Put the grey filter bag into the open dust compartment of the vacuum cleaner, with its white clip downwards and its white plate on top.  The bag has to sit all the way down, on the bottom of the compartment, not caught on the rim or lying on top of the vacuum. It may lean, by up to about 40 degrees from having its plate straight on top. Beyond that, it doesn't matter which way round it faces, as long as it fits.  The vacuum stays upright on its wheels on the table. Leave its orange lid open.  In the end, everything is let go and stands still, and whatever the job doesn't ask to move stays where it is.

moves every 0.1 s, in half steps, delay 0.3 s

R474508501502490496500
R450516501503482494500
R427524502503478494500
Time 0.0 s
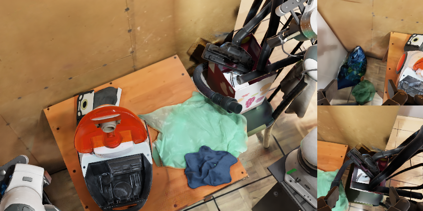C565 R600789440472587540582500557089e676742310 L415788318472587540581500558089e519742206

R429522505505478494500
R439516504505480494500
R439520502505480494500
R436522501505478494500
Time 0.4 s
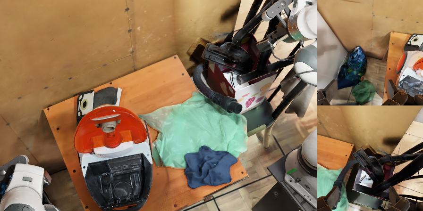C565 R588793440470587538573495568089e676737317 L415788318472587540581500558089e519742206

R441520502504482496500
R443518502504484496500
R441518502507482495500
R448518498505484494500
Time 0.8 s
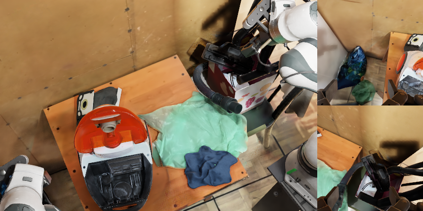C565 R575797440468587537562490578089e673730326 L415788318472587540581500558089e519742206

R446522500504484496500
R443520502506482497500
R450520501504486496500
R449520503504488496500
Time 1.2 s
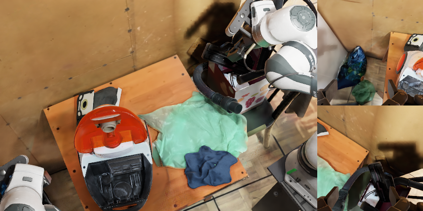C565 R565801440467587536552485584089e669724334 L415788318472587540581500558089e519742206

R445518502506484497500
R452518497504486498500
R452522501504486498500
R447518502508484497500
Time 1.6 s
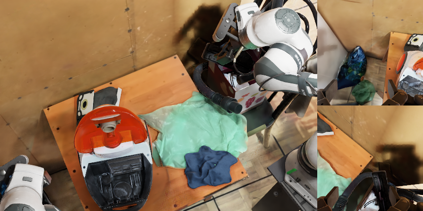C565 R554805440465587535541480589089e663720341 L415788318472587540581500558089e519742206

R452518497506488497500
R452524501504488496500
R447518502506482497500
R454518497504486498500
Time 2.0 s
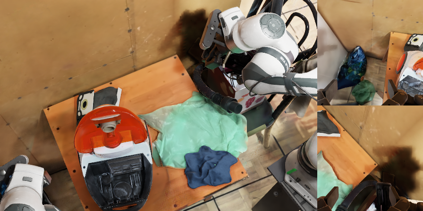C565 R543810439463586535531476592089e655716348 L415788318472587540581500558089e519742206

R452522499506488499495
R450520499508484499495
R454520497506486499500
R451524503506486499493
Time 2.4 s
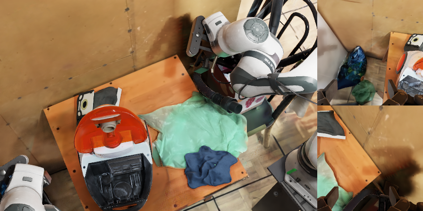C565 R535813439461585534521472594088e646714355 L415788318472587540581500558089e519742206

R448520500508482497493
R454520495504486498494
R452524499504486498493
R448518500510482499493
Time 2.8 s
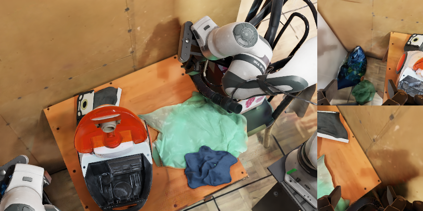C565 R524817438458584534509467594077e639714360 L415788318472587540581500558089e519742206

R452520495506486499493
R450526499506486499494
R448520500510480497493
R452520495506484499494
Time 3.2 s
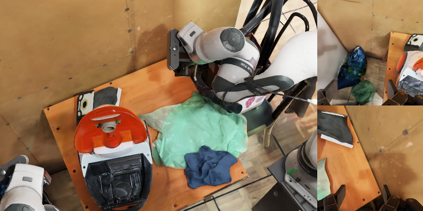C565 R514823437455583533499463593070e630715365 L415788318472587540581500558089e519742206

R452526499506484499493
R446520498510478499493
R450522495506482499495
R448526496506480499493
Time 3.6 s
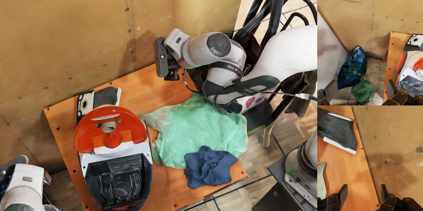C565 R505827437453582532486458590061e621717371 L415788318472587540581500558089e519742206

R446522498510474499493
R452520493506480501495
R450526497506480501493
R444520498510474499493
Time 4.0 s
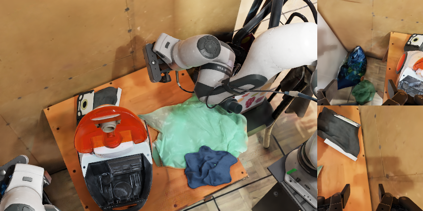C565 R494831435448581529471452583049e613720376 L415788318472587540581500558089e519742206

R450520493506480501493
R452524497506476501493
R448520496512468501493
R435526491510464501488
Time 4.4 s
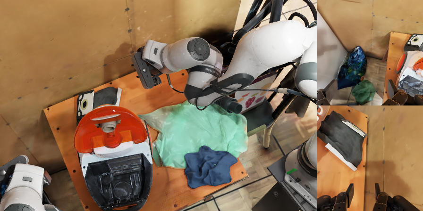C565 R483836434445580524459449576042e606725383 L415788318472587540581500558089e519742206

R434532493510464503494
R446522496510464503490
R452518495510466503495
R453516489508468503494
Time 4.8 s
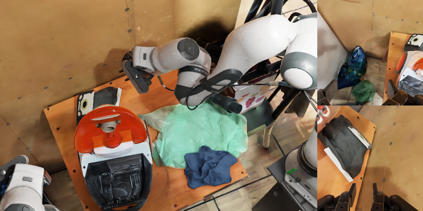C565 R472841432439578516442443559028e600732393 L415788318472587540581500558089e519742206

R456516493508468503500
R462514494508468503500
R466512496506470503500
R468510495506472505500
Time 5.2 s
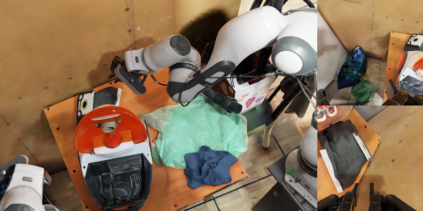C565 R463845430435576506432438539023e599741405 L415788318472587540581500558089e519742206

R469508493506472505500
R473508493506472505500
R474508495506474505500
R484504498504484502500
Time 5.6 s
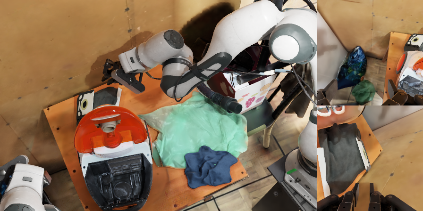C565 R457847429433574496427435521023e600751416 L415788318472587540581500558089e519742206

R486504497502486502500
R487500495504482502500
R484502498504480504500
R488506501504482504500
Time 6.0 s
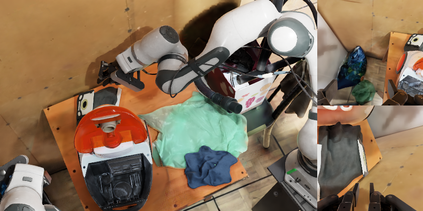C565 R453849429432573489427433508023e602761423 L415788318472587540581500558089e519742206

R487502495504482504500
R485500494504482502500
R490500501502490502500
R498502502
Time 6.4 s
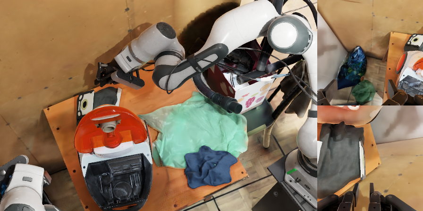C565 R450850428432571482428430496023e602767427 L415788318472587540581500558089e519742206

R502500498
hold
hold
hold
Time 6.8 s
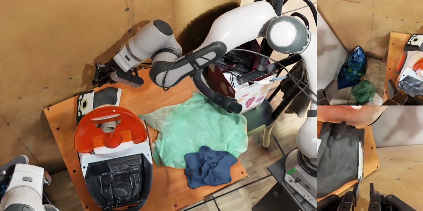C565 R449850428432571479429430492023e602771428 L415788318472587540581500558089e519742206

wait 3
R493520493
R485538488
R483538488
R479528494
R484518498
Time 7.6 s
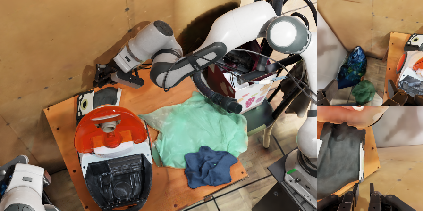C565 R449853426433571479429430492023e601772428 L415788318472587540581500558089e519742206

R484520496
R485522494
R486514499
R488512501
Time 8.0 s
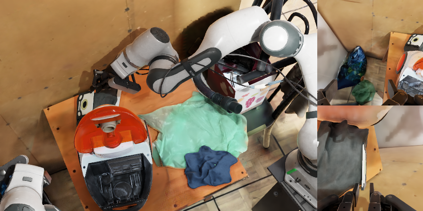C565 R446858425432571479429430492023e598775427 L415788318472587540581500558089e519742206

R488512499
R488514499
R486512499
R490508501500500500477
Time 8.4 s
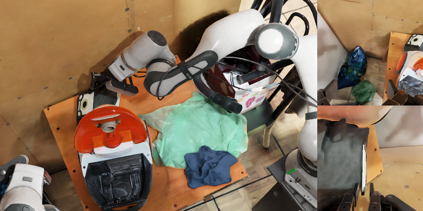C565 R444860424432571479429430493023e595777426 L415788318472587540581500558089e519742206

R496506500500500500477
R498502500500500500480
R498502502500500500491
R498500502
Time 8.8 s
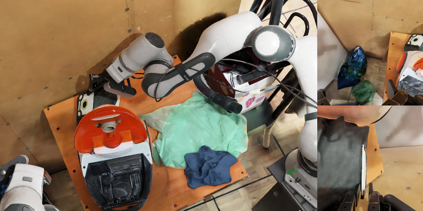C565 R442862424432571479429430493009e594779426 L415788318472587540581500558089e519742206

hold
hold
hold
hold
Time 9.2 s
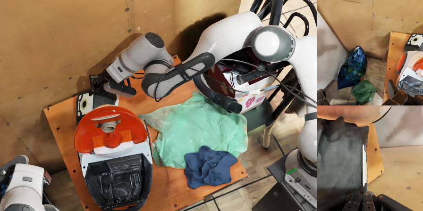C565 R442862424432571480429430493000e594779426 L415788318472587540581500558089e519742206

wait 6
R504492500
R506484501
R514466501
R520454502
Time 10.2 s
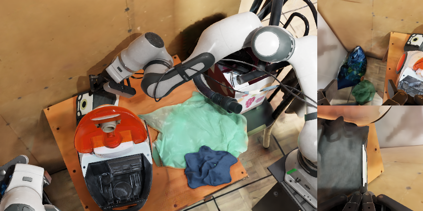C565 R442862424432571479429430493000e594778426 L415788318472587540581500558089e519742206

R528432505
R532420505
R536406506
R540402504
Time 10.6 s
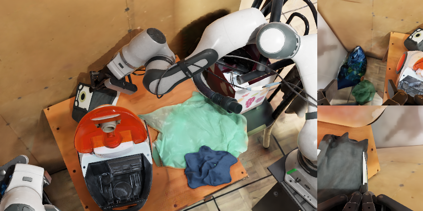C565 R444852425432570479429430492000e598772426 L415788318472587540581500558089e519742206

R526442503
R512486499
R498512496
R496506498
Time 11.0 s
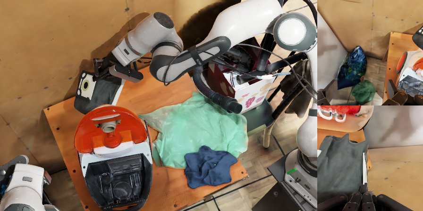C565 R451834427432571480429430492000e605763427 L415788318472587540581500558089e519742206

R500496502
hold
hold
hold
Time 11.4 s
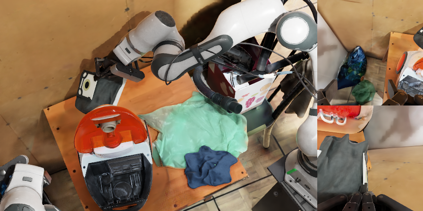C565 R450835426432570479429430493000e606762427 L415788318472587540581500558089e519742206

hold
hold
hold
R492478495498506500500
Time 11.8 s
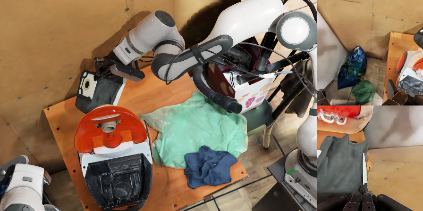C565 R450835426432571479429430493000e606761426 L415788318472587540581500558089e519742206

R483452490496512498500
R470420481494518497500
R462406476492522497500
R462402476494524497500
R466404476496524498500
R469400475496524500500
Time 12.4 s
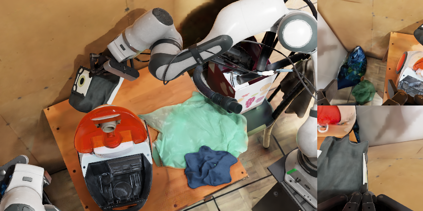C565 R445821423430570485428430505000e604753420 L415788318472587540581500558089e519742206

R469400473496524502500
R473402469498522502500
R475402467500522504500
R480402462502522504500
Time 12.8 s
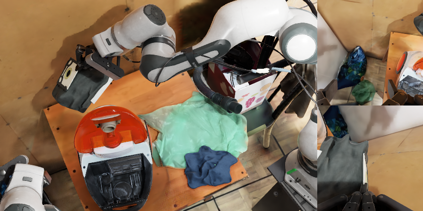C565 R439799417429570495431430519000e600742407 L415788318472587540581500558089e519742206

R484406462504522504500
R488412459505520507500
R490416459505520509500
R499426456507518509500
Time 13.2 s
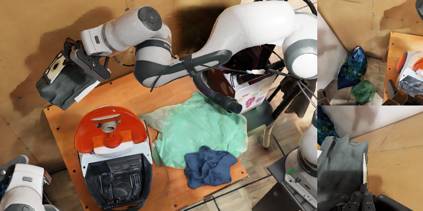C565 R435779409426567507437428529000e599733394 L415788318472587540581500558089e519742206

R501430454507516507500
R507436450509514507500
R509442451509514509500
R513452449509514511500
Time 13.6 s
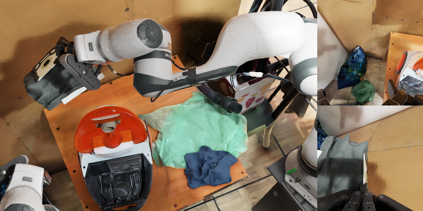C565 R434762399424562519446423533000e601727382 L415788318472587540581500558089e519742206

R516458445509514509500
R520466446511512509500
R522470444511512509500
R528480443511510509500
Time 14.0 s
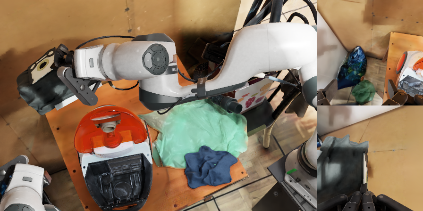C565 R437751388422555530454417532000e604723373 L415788318472587540581500558089e519742206

R530484441511510509500
R518492464508506505500
R520500464508506505500
R523502458507506507500
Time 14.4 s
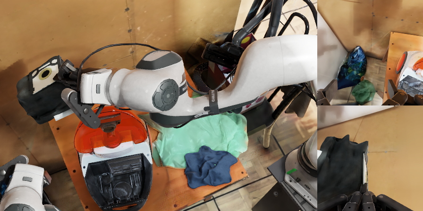C565 R442745376421547540462412529000e609720366 L415788318472587540581500558089e519742206

R523502456507506507500
R529506455508506505500
R527510457507506507500
R525516454508506505500
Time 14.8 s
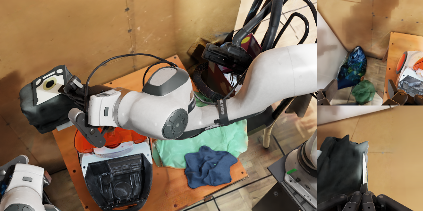C565 R447745367421542545467409525000e613718361 L415788318472587540581500558089e519742206

R531516453508506505500
R529520457507504507500
R531530455507504507500
R535534453507506507500
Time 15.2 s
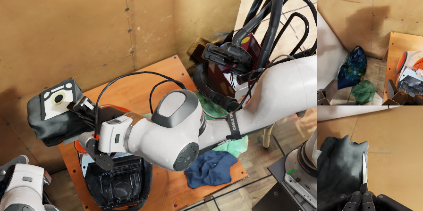C565 R452747358422536550471407522000e617717357 L415788318472587540581500558089e519742206

R533534455507504507500
R533544455510502505500
R532548461508502505500
R530546463507504507500
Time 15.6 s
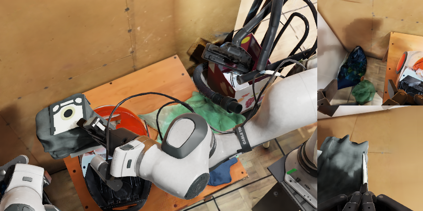C565 R458755348421530554476405518000e620716354 L415788318472587540581500558089e519742206

R530552465507502507500
R518532478504502504500
R516536482504500504500
R516544482503500506500
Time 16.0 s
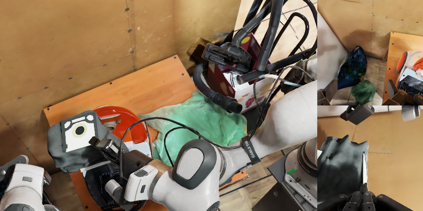C565 R465765340421524556480403513000e621716352 L415788318472587540581500558089e519742206

R527568471505500509500
R518540480504502504500
R513534487504500504500
R513548489503498506500
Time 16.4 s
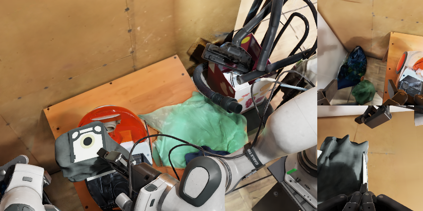C565 R470776336420519557484402511000e620717351 L415788318472587540581500558089e519742206

R524574484505498509500
R515546488503500506500
R509536493501498506500
R510548497503496506500
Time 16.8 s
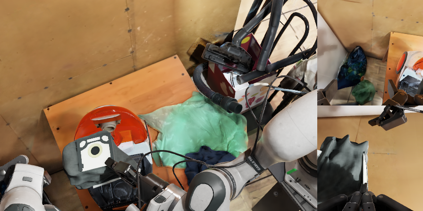C565 R474786334419515557488401508000e616717351 L415788318472587540581500558089e519742206

R519576496505496509500
R513546495503498506500
R506536499501498506500
R508540503501496508500
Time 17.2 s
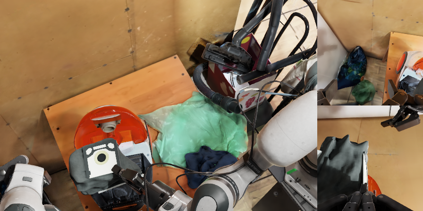C565 R477797333417510555492400506000e611719352 L415788318472587540581500558089e519742206

R512558503503496508500
R506540501501498506500
R500520500502498504500
R502520502502498504500
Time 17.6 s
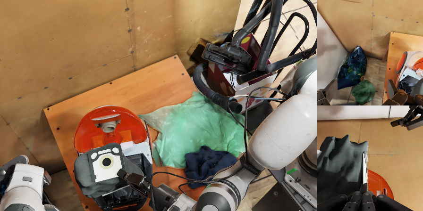C565 R479807333415505553497400505000e605721353 L415788318472587540581500558089e519742206

R506528505
R504524502502498504500
R500512500
R502512500
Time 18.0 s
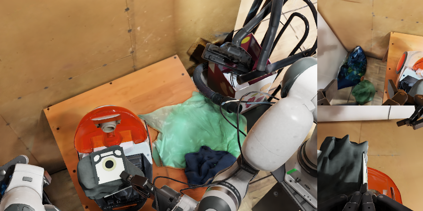C565 R480812334415503552500400504000e601723354 L415788318472587540581500558089e519742206

R502514500502500502500
R500514500
R502516502502500504500
R500508500
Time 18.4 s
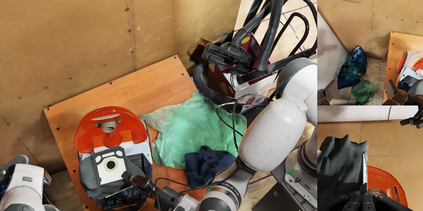C565 R480814334414501551501400504000e598725354 L415788318472587540581500558089e519742206

hold
hold
hold
hold
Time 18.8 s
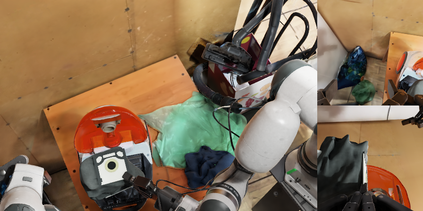C565 R481817334414499551503400503000e596726354 L415788318472587540581500558089e519742206

hold
R500524500508498501500
R498550500516496504500
R496574498518494502500
R492574497516496502500
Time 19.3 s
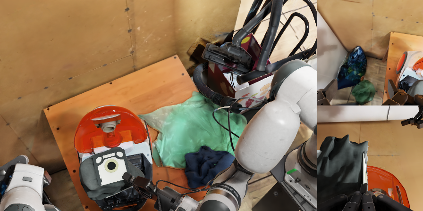C565 R481817334414498551503400501000e593728354 L415788318472587540581500558089e519742206

R492534497508498501500
R492530497504498496500
R494536497503496492500
R494544501503496492500
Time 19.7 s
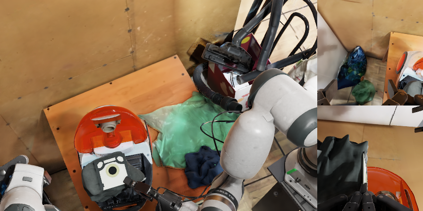C565 R480831334413492548504401490000e583736353 L415788318472587540581500558089e519742206

R496528502
R496516498500498498500
R496516498500496496500
R496524500499496494500
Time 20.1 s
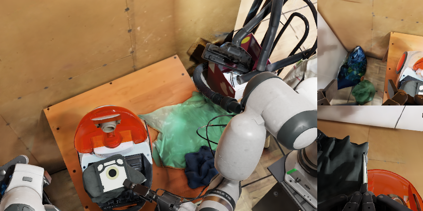C565 R479838335412495546499401489000e580739353 L415788318472587540581500558089e519742206

R496520502
R496514500498498496500
R496516498
R496516500498498496500
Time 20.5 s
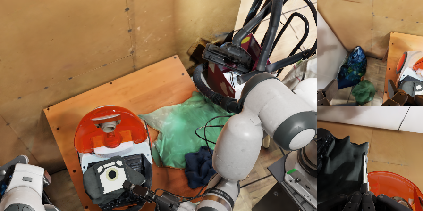C565 R479841335411498545497401489000e579741354 L415788318472587540581500558089e519742206

R496516500
R496510500498498496500
R498504500
hold
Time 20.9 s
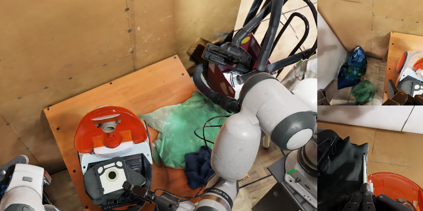C565 R478844334410500544494401490000e578741354 L415788318472587540581500558089e519742206

hold
hold
hold
hold
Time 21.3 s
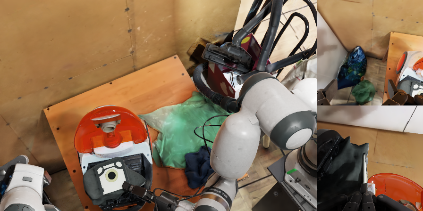C565 R478845334410502544493401490000e578741354 L415788318472587540581500558089e519742206

R500500500500500500516
R500500500500500500516
R500500498500500500513
hold
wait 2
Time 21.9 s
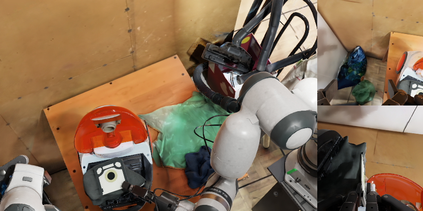C565 R478845334410502544493401490017e578741354 L415788318472587540581500558089e519742206

hold
hold
hold
hold
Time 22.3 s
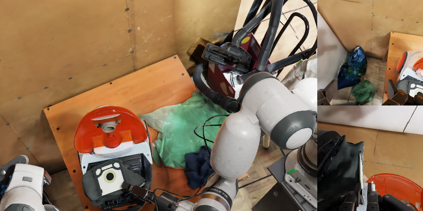C565 R478845334410502544493401490016e578741354 L415788318472587540581500558089e519742206

hold
R513498495
R525498489
R547490479
R559480476
R560450486500500502540
R553430498500500500540
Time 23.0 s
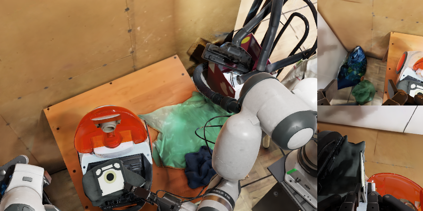C565 R482844332410502544493401490016e580739353 L415788318472587540581500558089e519742206

R546416507500500500540
R544420507498500498540
R540430506500500500540
R534438504500500498540
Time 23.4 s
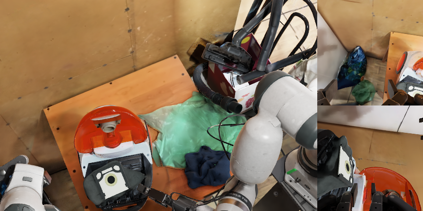C565 R493831330410501544494401489038e592730351 L415788318472587540581500558089e519742206

R518468504500500498531
R506492503498500498522
R500508504498500500512
R498506502
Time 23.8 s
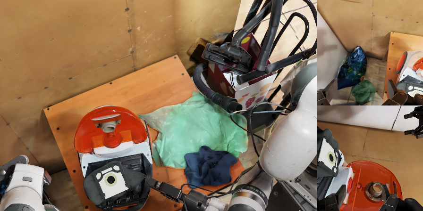C565 R500818330410501544494401489077e607721349 L415788318472587540581500558089e519742206

hold
hold
hold
hold
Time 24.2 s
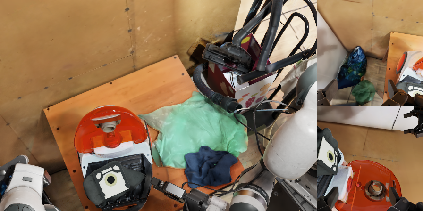C565 R499819331410501544494401490089e609720349 L415788318472587540581500558089e519742206

hold
hold
hold
hold
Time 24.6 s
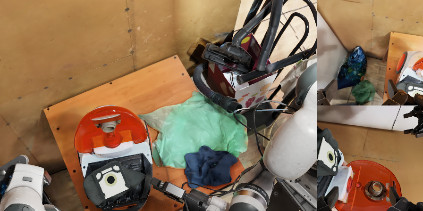C565 R499819331410501544494401490089e609720349 L415788318472587540581500558089e519742206

hold
hold
hold
hold
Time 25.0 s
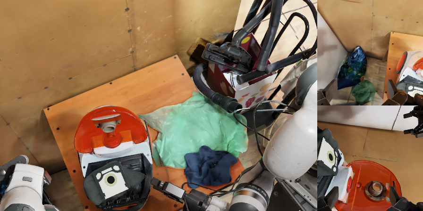C565 R499819331410501544494401490089e609720349 L415788318472587540581500558089e519742206

hold
hold
hold
hold
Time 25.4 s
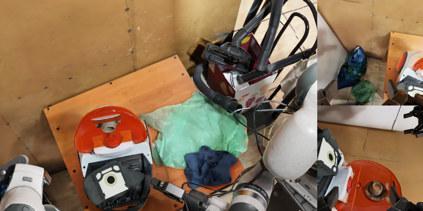C565 R499819331410501544494401490089e609720349 L415788318472587540581500558089e519742206

done
